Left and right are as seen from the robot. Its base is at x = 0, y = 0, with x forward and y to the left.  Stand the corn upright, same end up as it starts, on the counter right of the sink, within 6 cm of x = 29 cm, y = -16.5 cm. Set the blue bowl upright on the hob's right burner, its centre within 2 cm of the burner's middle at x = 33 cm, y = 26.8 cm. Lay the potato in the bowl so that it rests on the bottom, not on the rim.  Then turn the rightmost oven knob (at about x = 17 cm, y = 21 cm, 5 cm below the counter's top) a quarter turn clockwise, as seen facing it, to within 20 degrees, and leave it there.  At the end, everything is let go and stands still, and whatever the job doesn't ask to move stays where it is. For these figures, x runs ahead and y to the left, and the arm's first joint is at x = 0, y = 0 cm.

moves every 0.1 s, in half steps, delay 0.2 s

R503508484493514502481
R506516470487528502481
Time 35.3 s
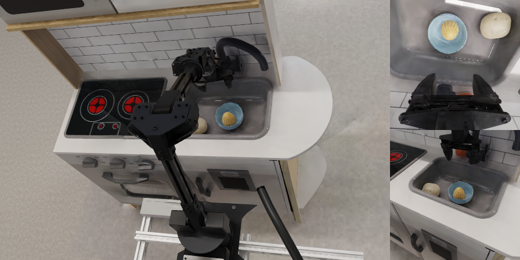C557 R454705398501598521400500504053

R507524460484534503488
R506524462487528502500
R507518473489518501500
R509516480490518499500
R508518484490520499500
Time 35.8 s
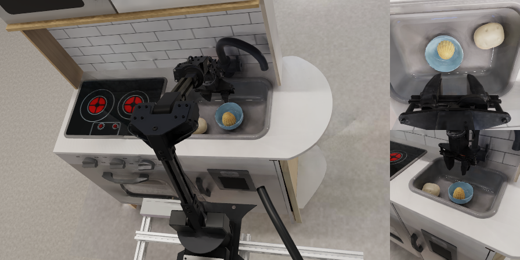C557 R454710391500599511403497526038

R508518484489518501500
R506514487492514499500
R506518489492514499500
R503518491491514501500
R503518492489516501500
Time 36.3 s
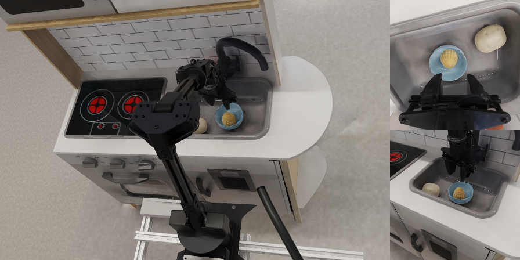C557 R455712389501600506409498541038

R504518495489518501500
R503512497494510500500
R504504501
R503500503
hold
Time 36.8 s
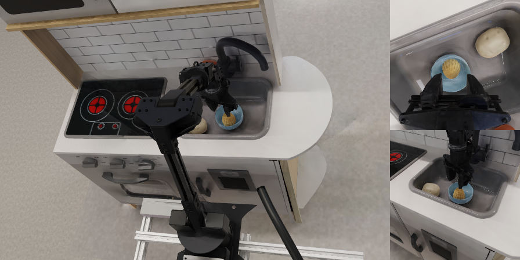C557 R454716386500600499413500550038

hold
hold
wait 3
R506516500
R508526503
R509532499
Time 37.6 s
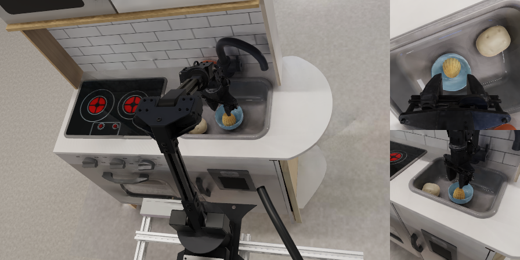C557 R455717387500600499414501550038

R506524500
R504520501
R502518501
R501518498
R501516498
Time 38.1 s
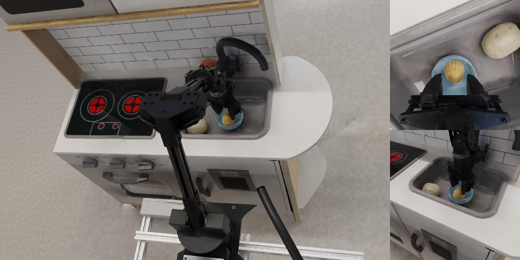C557 R456722387500600498414501552038

R501516498
R500514500
R501510498
R501504498
hold
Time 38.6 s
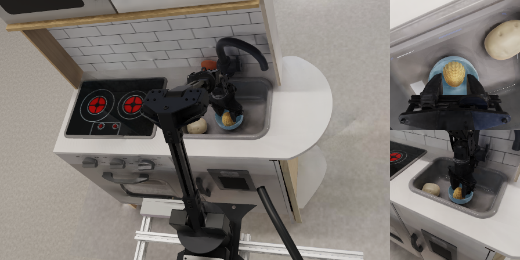C557 R457725387500600498414501551038

hold
R501502498500498500494
R501502498500498500494
R501502498500498500488
R498502499500500500488
R499502497500500500488
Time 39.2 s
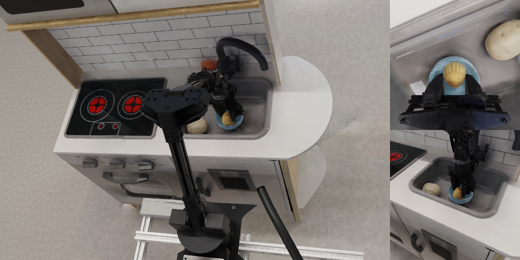C557 R457725387500600499414501551030

R500500500500500500494
R500500500500500500494
R500478500500500500494
R500456500500500500504
R501438498
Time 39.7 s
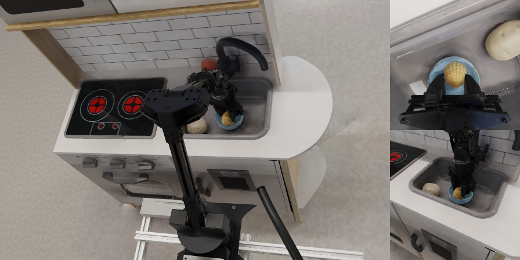C557 R457725387500600499414501551030

R503420505
R507422504
R511424506
R509454503
R504478506
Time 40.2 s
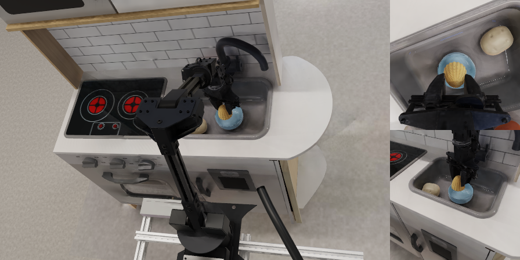C557 R458711386500600496414502550030

R501492504
R499492504
R499492504
R499492504
R499494504
R499496502
hold
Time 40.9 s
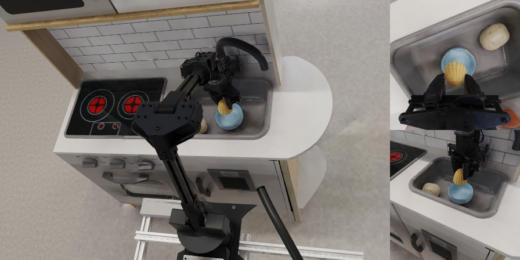C557 R458708386500600498414501550030

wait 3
R524490491
R548480482
R568482478
R573488476
R566494478
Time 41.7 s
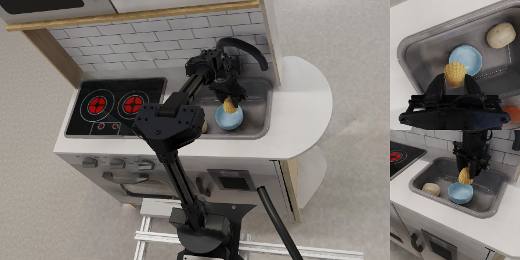C557 R467705383500600498413501548030

R567498476
R571500475
R569500474
R571504475
R569508474
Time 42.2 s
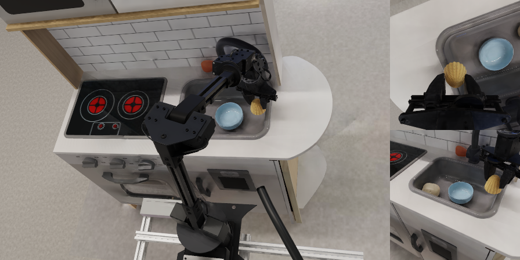C557 R482703379501600499413501549030

R565510475
R537510485
R527518488
R525524489
R527526488
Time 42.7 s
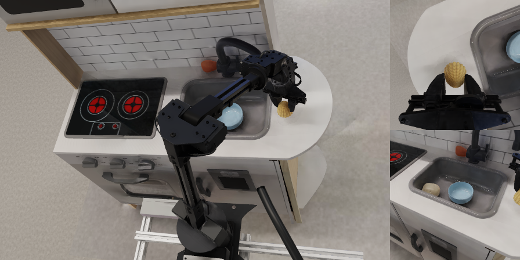C557 R495704374501600499413501549030

R524520491
R514520496
R508522496
R503522499
R503522497
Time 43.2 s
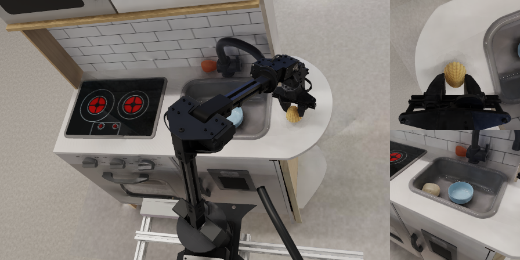C557 R498707373501600499413501550030

R501522498
R501524496
R499518496
R497512495
R497510497
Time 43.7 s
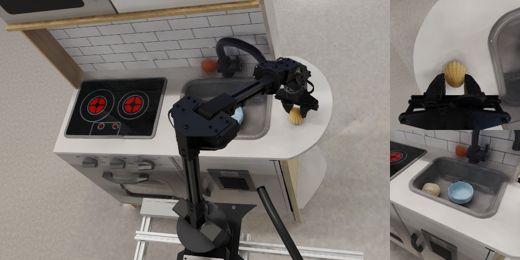C557 R499710374501600499413501550030

R499508497
R497508497
R499508497
R499506497
R500504500
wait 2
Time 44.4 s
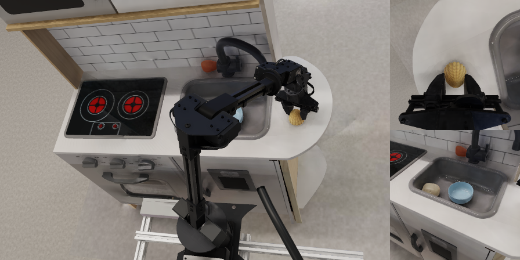C557 R499711373501600499413501550030

hold
hold
R500502500500500500517
R500502500500500500517
R499500497500500500512
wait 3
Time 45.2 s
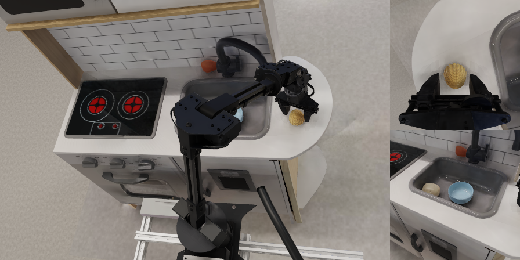C557 R499712373500600499413501550046

hold
R499472502
R499444502
R497436503
R496438507
R468460513
R445478520
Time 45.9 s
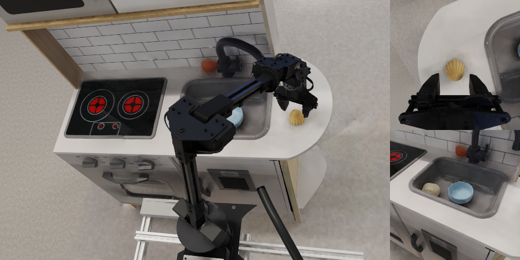C557 R499704372500600498414501550046

R429498525
R422512525
R425514522
R427514524
R424516526
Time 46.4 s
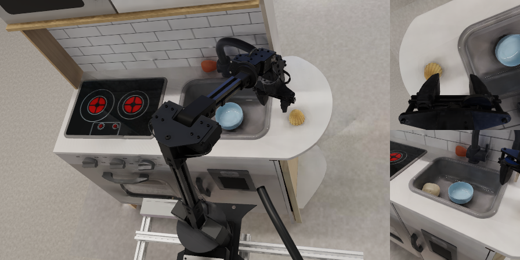C557 R485703377500600498414501551046

R427516522
R437522519
R449526515
R458524512
R466522508
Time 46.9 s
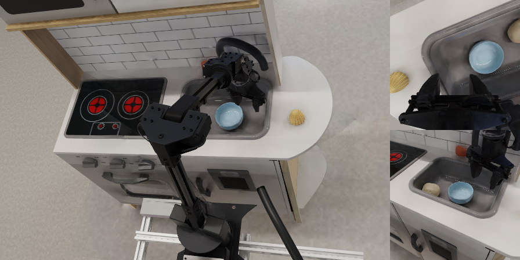C557 R471706382501600500414501551046

R477524505
R485524501
R490522499
R492518499
R491516501
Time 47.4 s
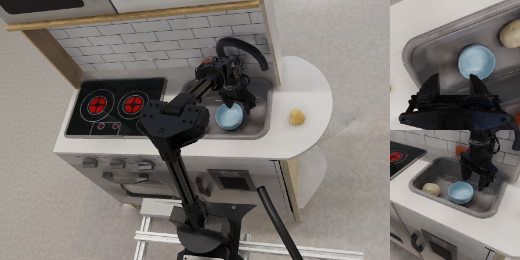C557 R467711383501600500414501551046

R491518501
R491518501
R492512499
R494506498
R496502499
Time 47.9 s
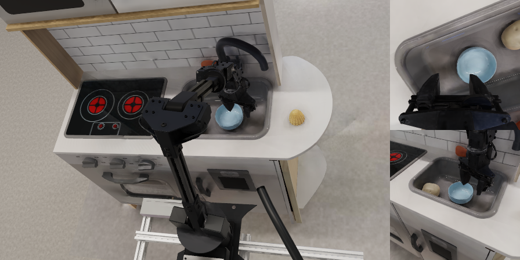C557 R466715383501600499414501551046

R494502500
R496502501
R494502500
R496502499
hold
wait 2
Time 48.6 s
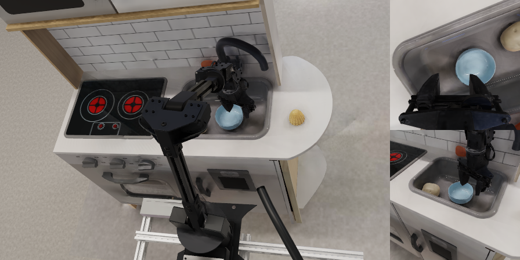C557 R465715383501600499414501550046

hold
R496516501500500500494
R493528502500500500494
R492532499497500501488
R494524498497500501488
R498520499500500500488
R500516500500500500492
R500516500
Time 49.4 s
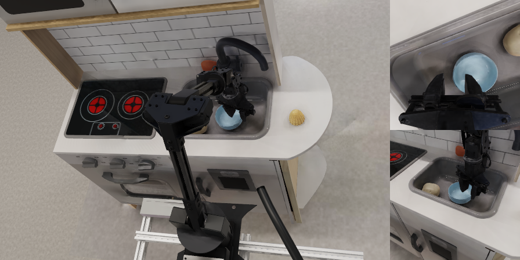C557 R464721383500600499414501551027

R500516500
R500516500
R500514500
R501508498
hold
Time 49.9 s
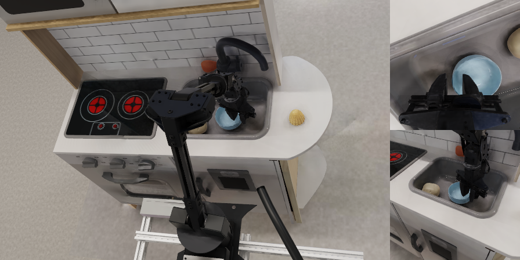C557 R464725384500600499414501551025

hold
hold
R499500502500500500476
R500498500502500501476
R500498500500500500488
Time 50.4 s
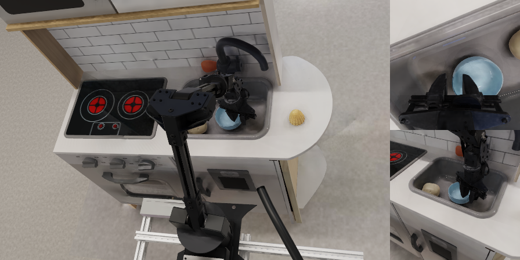C557 R464725383500600498414501551013

hold
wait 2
R500480500
R500458500
R499436504
R497420508
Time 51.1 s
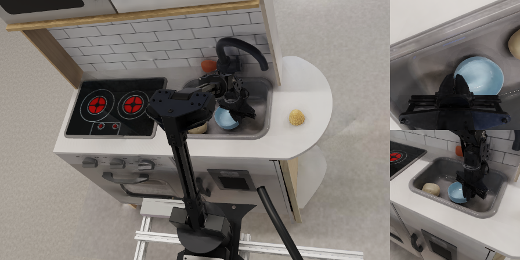C557 R463724382500600496414502551004

R494420511507500498497
R490426511507500498497
R492454510
R499478510
R499492504
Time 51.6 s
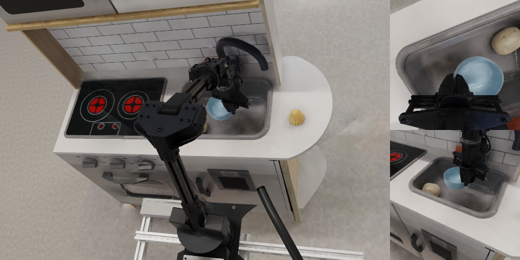C557 R462709383500600497414502551004

R501492504
R501492503
R499492504
R499494502
R499496502
R501496503
hold
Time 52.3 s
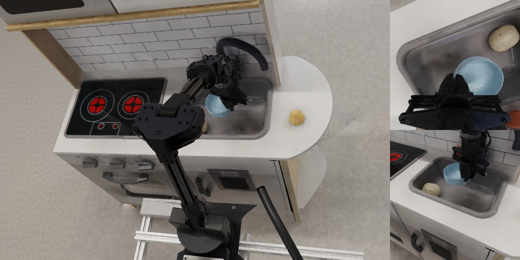C557 R462708383500600498414501550004

hold
hold
R477488507500488500497
R451476513500478500497
R432478522502474501497
R427488524502474501497
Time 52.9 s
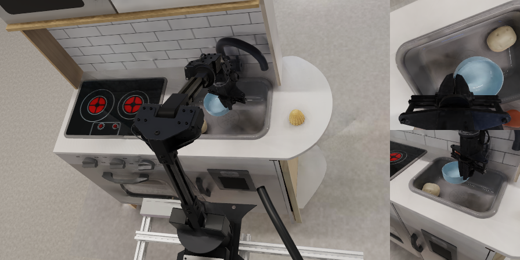C557 R458706384500600497411502546004

R434494520500478500497
R433500518498480499497
R430502521498480499497
R427508518497478501497
R429508519498478499497
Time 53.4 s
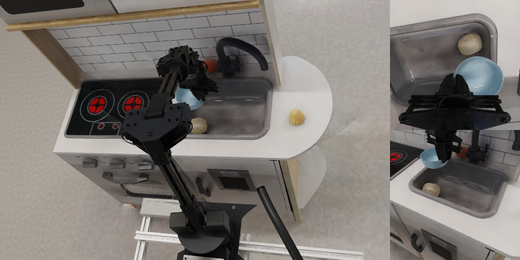C557 R442702390501600500404501529004

R426508520498480499497
R429506519498480499497
R429506519497480501497
R426508520498480499497
R430508519498480499497
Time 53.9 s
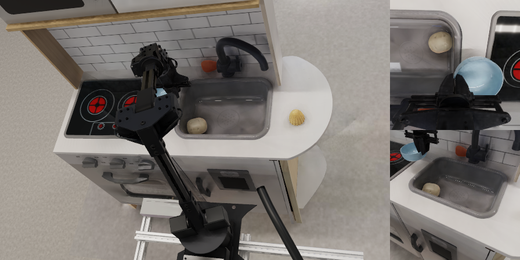C557 R424702396500600501401500511004

R429512517498480499497
R430512519498478499497
R436512517498480499497
R461512508498488499497
R471516505496486499497
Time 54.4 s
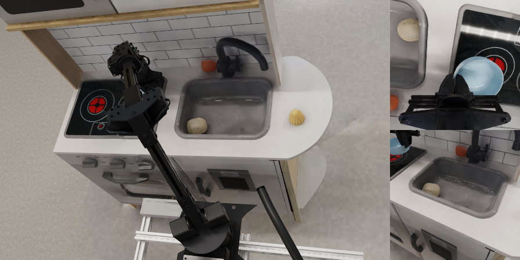C557 R409702400500600501400500498004

R474522508496484499497
R472522510498484499497
R475522505498486499497
R485514501498492499497
R494516500
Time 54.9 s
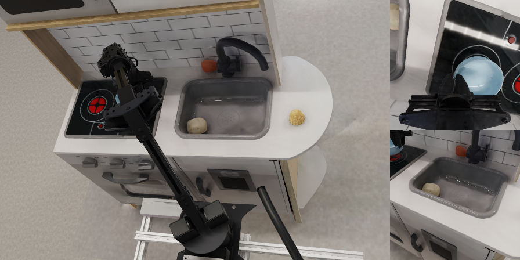C557 R402705402500600500401500486004

R498518499
R498522499
R498522499500496500497
R498524499
R496522499
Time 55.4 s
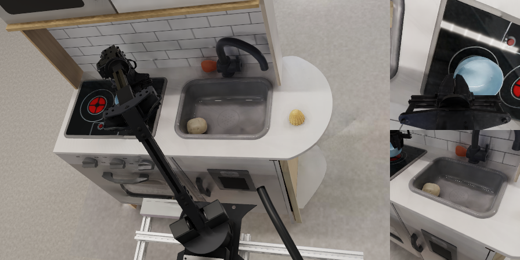C557 R402707403500600500401500485004

R499520497
R501514498
R501510498
R501508498
R501510498
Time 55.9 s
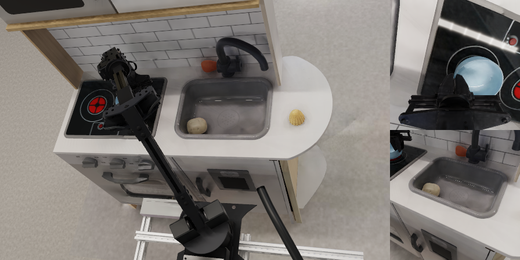C557 R401709403500600500401500485004

R501510498
R501508498
R501504498
R501504498
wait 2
R501504498
R501504498
hold
R500502500498500499519
R500500500498500499519
R501502498498500499514
R499494502
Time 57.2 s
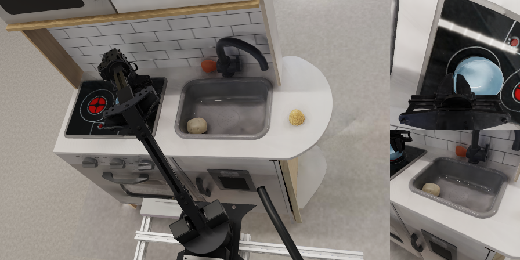C557 R401711402501600499401501484021

R499492502
R499494502
R499496502
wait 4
R500474500500496500535
R500448500500492500535
R500450500499478504523
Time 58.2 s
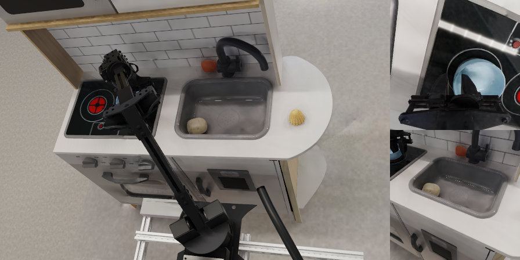C557 R402709402502600497402501482042

R501458503497466508505
R512474496496464507500
R517482493496464507500
R536488487494466504500
R549496480492466506500
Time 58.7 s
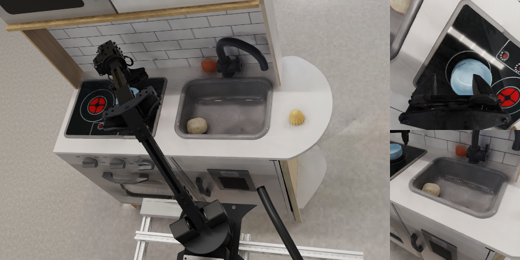C557 R402701401499600496412497453055

R556502476492466506500
R560506478494468506500
R559510475494468506500
R559510475494468506500
R561510476496468507500
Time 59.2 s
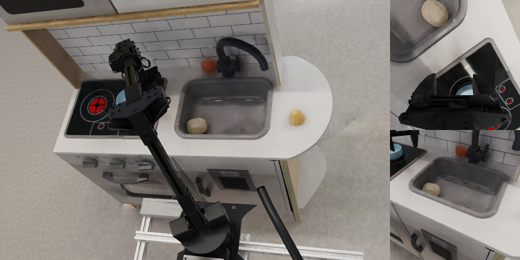C557 R415703395498599487434489425055

R561510476496468507500
R561514476494468506500
R556516476494466506500
R551520479496466505500
R545522483496468505500
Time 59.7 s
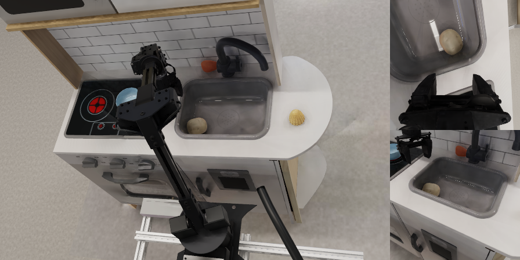C557 R428706389497598481465481408055

R535524489494466504500
R528526492494468504500
R518520496497480501500
R510522495498494499500
R507524498498498499500
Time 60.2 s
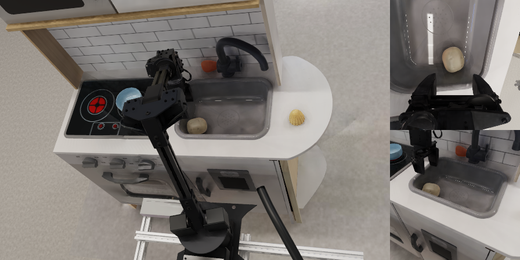C557 R435711386497598478493478403055

R508524496496496499500
R508522496
R507520498498498499500
R507520498
R507520498498498499500
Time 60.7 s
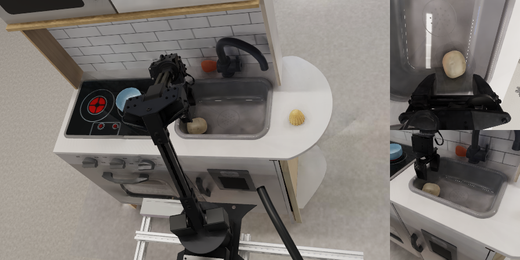C557 R435714386498597477496477403055

R507514498
R507508498
R506504500
R507504498
R507504498
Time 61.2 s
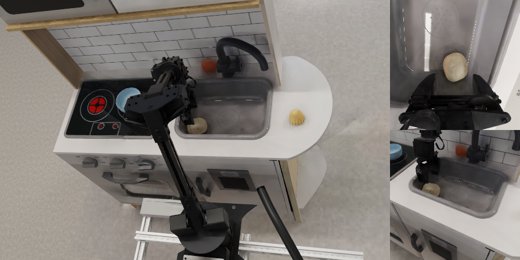C557 R435717386498597477496477403055

R504504499
R504504499
hold
hold
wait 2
R501516496
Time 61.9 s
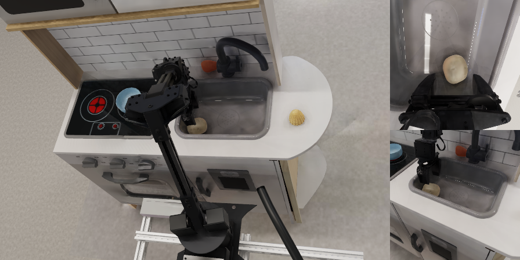C557 R436717386498597477496477403055

R504528493
R506530489
R506520494
R503516497
R501516496
R499514496
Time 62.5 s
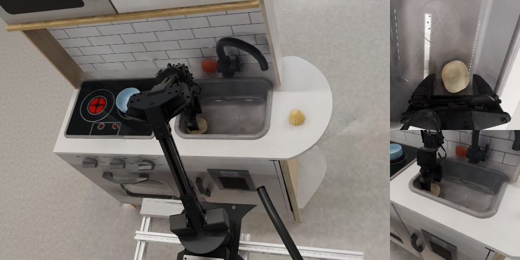C557 R437723385498597477496477403055

R499514496
R501514496
R499514496
R499508497
hold
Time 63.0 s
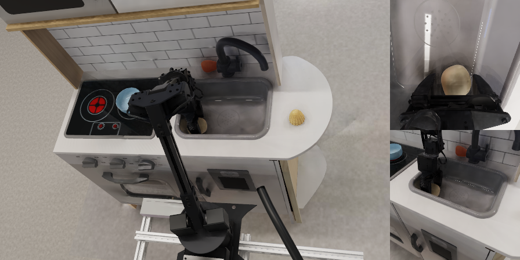C557 R437726384498597476496476403055

hold
hold
R500498500502500501460
R500500500502500501460
R500498500500500500460
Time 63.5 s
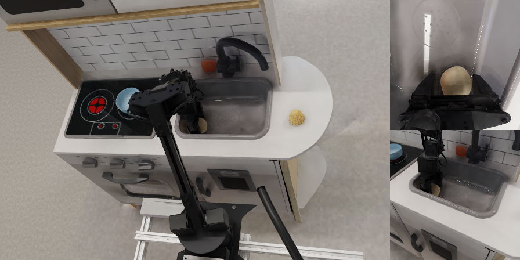C557 R437727384498597476496476403044

R500498500500500500460
R502498501500500500460
R500498500500500500460
R500476506
R501454511
R499434516
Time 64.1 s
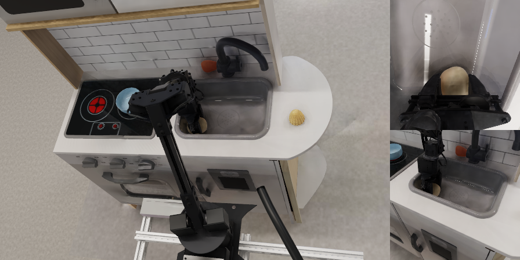C557 R437726383498597475496475403042

R498416527
R493418521
R489426515
R491454510
R495480509
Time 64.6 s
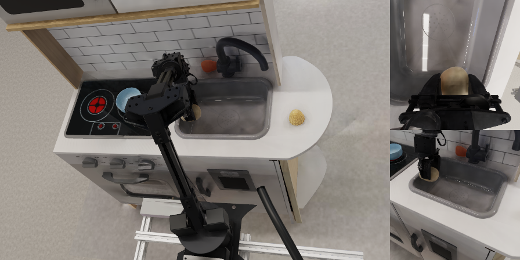C557 R437709386498597475497475403042

R497494503
R497496503
R497496503
R497494503
R497496503
R497498501
hold
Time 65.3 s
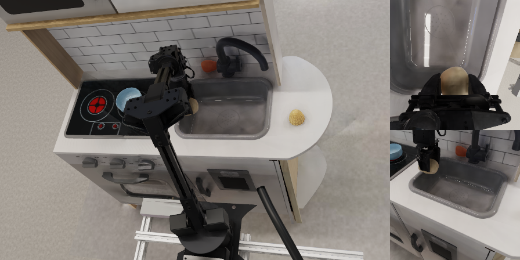C557 R437708387498597476496476403042

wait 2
R479478506505512497490
R460460514510526495490
R439460520513524498490
R430472521513520500490
R437484517509516499490
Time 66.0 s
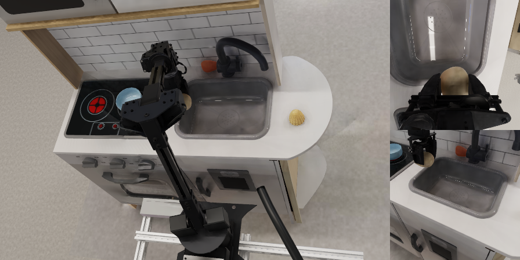C557 R429702390499599483479483404042

R433492518507514498490
R428502520506516500490
R424506521506516500490
R424512519505518497490
R424510521507518498490
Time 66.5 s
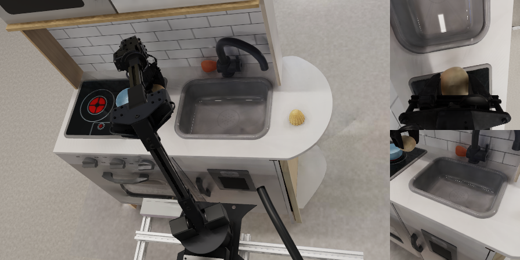C557 R415698395499600491464491407042

R427510518506516500490
R457510509503508499490
R468516508503508497490
R472520510505516497490
R467522510505514497490
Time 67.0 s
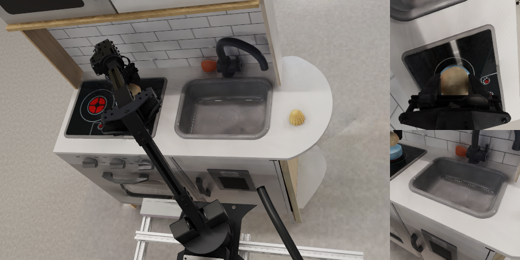C557 R401699399498600496451496413042

R472520508505510497490
R484514505
R491516501
R496518505500502500490
R497522503
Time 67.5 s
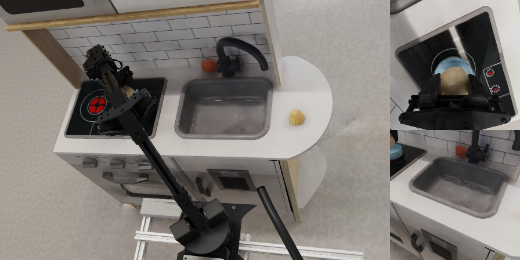C557 R396702400500600499444499417042

R497524503501502498490
R497524501
R496522501
R498518499
R500512500
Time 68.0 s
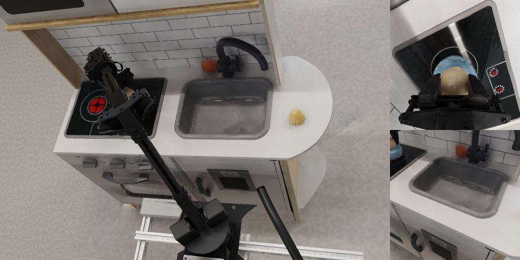C557 R395705401500600500443500418041

R500508500
R500508500
R500508500
R500508500
R500506500
R500504500
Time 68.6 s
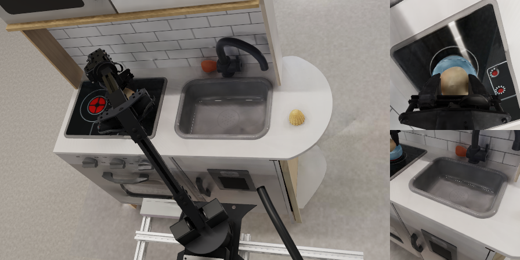C557 R394706401500600500443500418041

hold
hold
R500500500500502500514
R502500501500502500509
R500500500500500500508
hold
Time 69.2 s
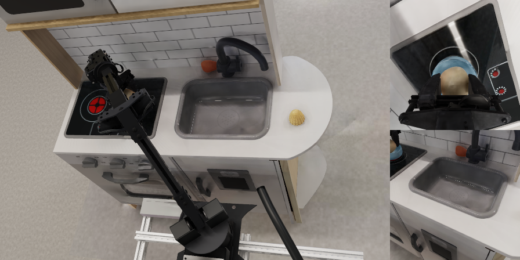C557 R394706401500600500442500418050

hold
hold
hold
hold
hold
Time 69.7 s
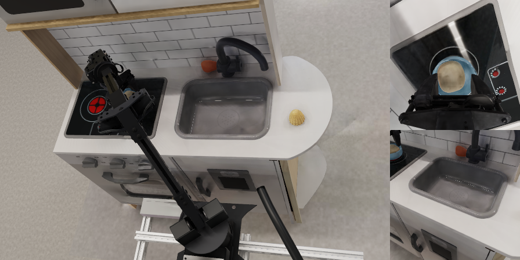C557 R394706401500600500442500418050

hold
R500480500505500497500
R500458500508498496500
R500458494520494492500
R501462490530492485500
R497474476531490483500
R494482466531490483500
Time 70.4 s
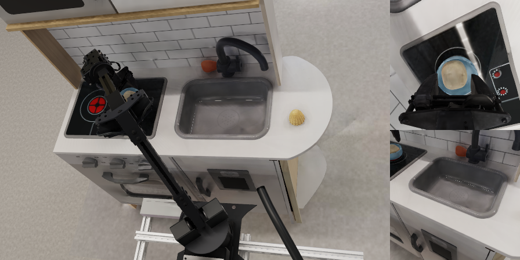C557 R396701401509599512445515418050

R499492453531488483500
R500496443531488483500
R500500435529488482500
R499502432531488483500
R499502432531488483500
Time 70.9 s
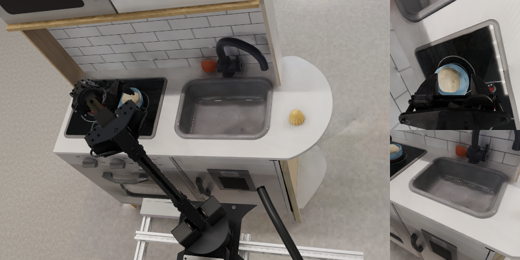C557 R397701391524589540456546423050

R499504434529486482500
R499508434529486482500
R499512432529488482500
R499514434530488480500
R502514435530488480500
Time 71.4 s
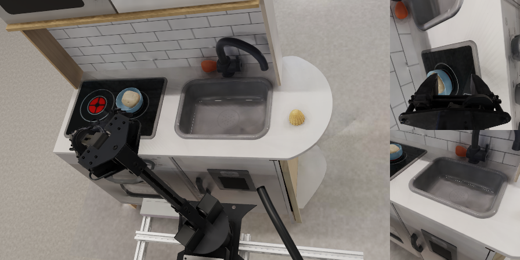C557 R398704376532569565472572437050

R502520435530488478500
R502524437530488478500
R500530441528488478500
R504532444529488476500
R502534454531488477500
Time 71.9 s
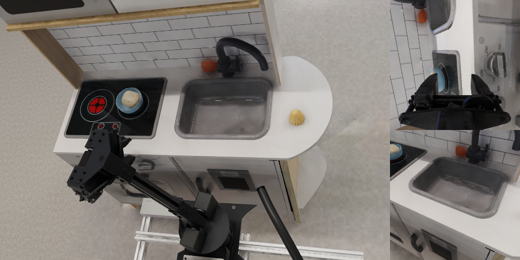C557 R399707362535542583488590459050

R502538463531488477500
R504542474529490476500
R504544480531490477500
R503544491525492481500
R501540498518494485500
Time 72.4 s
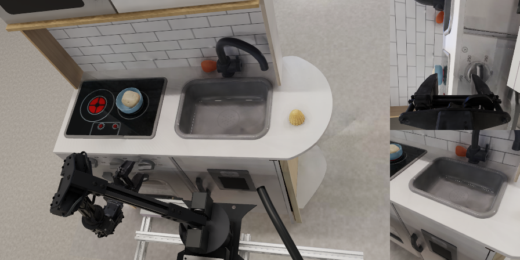C557 R401715354533511594509599486050

R502532501514496490500
R502520501508498494500
R501516503
R501514504
R500514506
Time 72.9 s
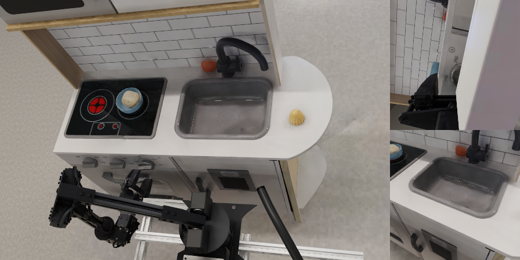C557 R401723354530500595517598495050

R502514507
R502514507
R504514508
R503510505
R503504505
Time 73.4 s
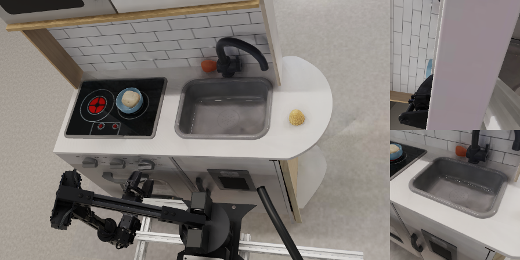C557 R401726355528499596518598496050

hold
hold
hold
hold
hold
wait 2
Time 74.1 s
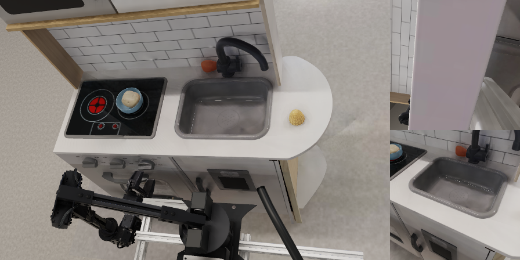C557 R401727355529499596517598496050

hold
R500498506502500501474
R502498513502500501474
R504498514500502500484
R506498515
R503496516
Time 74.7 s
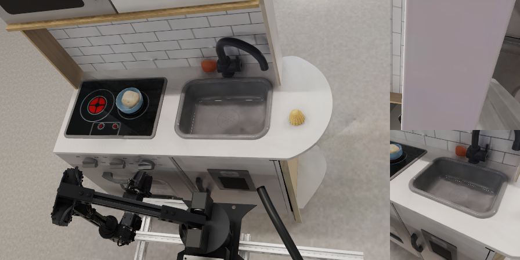C557 R401726357529498596517599497025

R502496513
R504498506
hold
hold
hold
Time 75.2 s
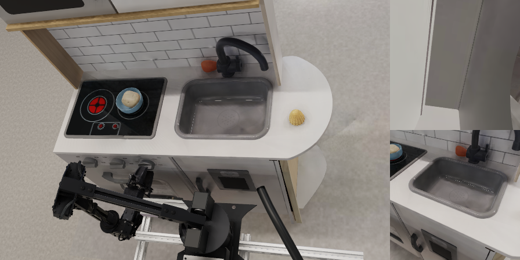C557 R402726359530498595517599496025

R500498500500500500475
R500498500500500500475
R500500500500500500488
R500500500500500500491
R500500500500500500491
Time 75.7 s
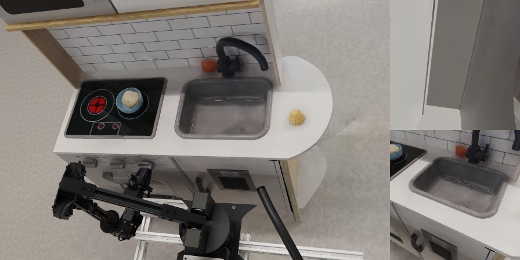C557 R402726359530498595516599497010

R500500500500500500491
R498500499513500544491
R500502500526500588491
R500500500531500603491
R500500500531500603491
R502500501531500603491
R502498501531502603491
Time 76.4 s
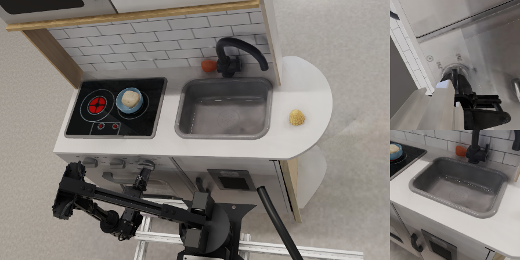C557 R402727359530499595449584517010

R502498501531502603491
R502498501533502604491
R504498501519502559491
R502496501506502515491
R502496501
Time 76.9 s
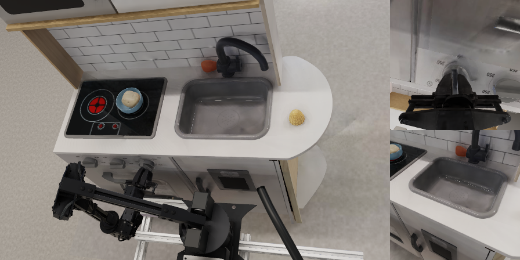C557 R400727359529501596405513528010

R504498501
R504498501
R504498501
hold
R502498501502502501519
R502498501500502500519
R502500501500502500515
hold
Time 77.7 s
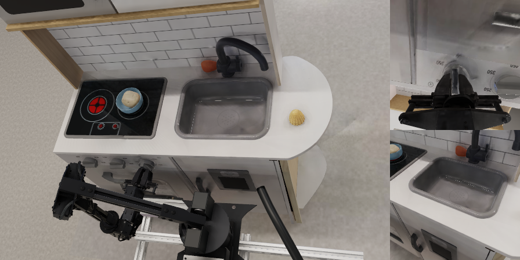C557 R401727360530499595405513530026

hold
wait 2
R496476494
R492452491
R490430486
R490420480
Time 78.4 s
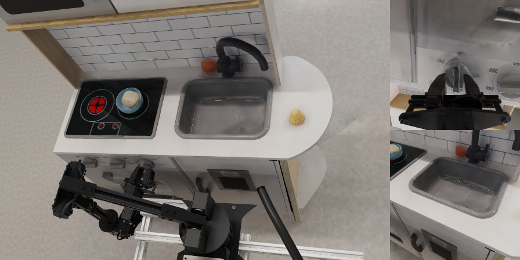C557 R400723360532500595406511531027

R492448485
R496478492
R501496496
hold
hold
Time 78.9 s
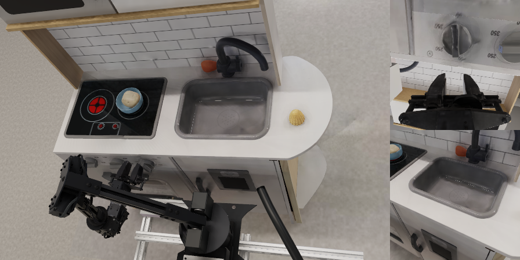C557 R399713358531501595405509531027

hold
hold
hold
hold
hold
hold
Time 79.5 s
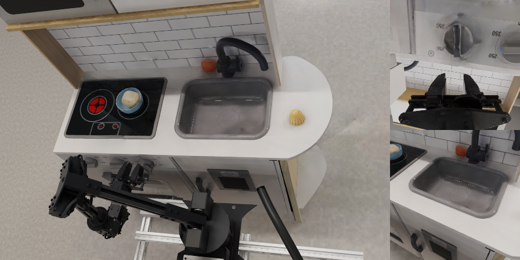C557 R399713357531500595405510531027

hold
hold
hold
hold
hold
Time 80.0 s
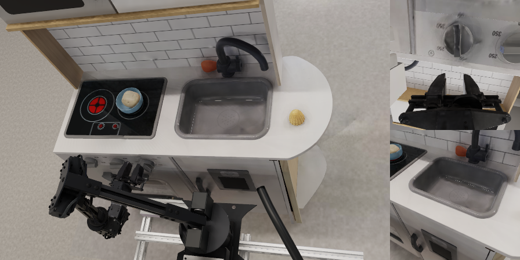C557 R399713357531500595405510531027

done
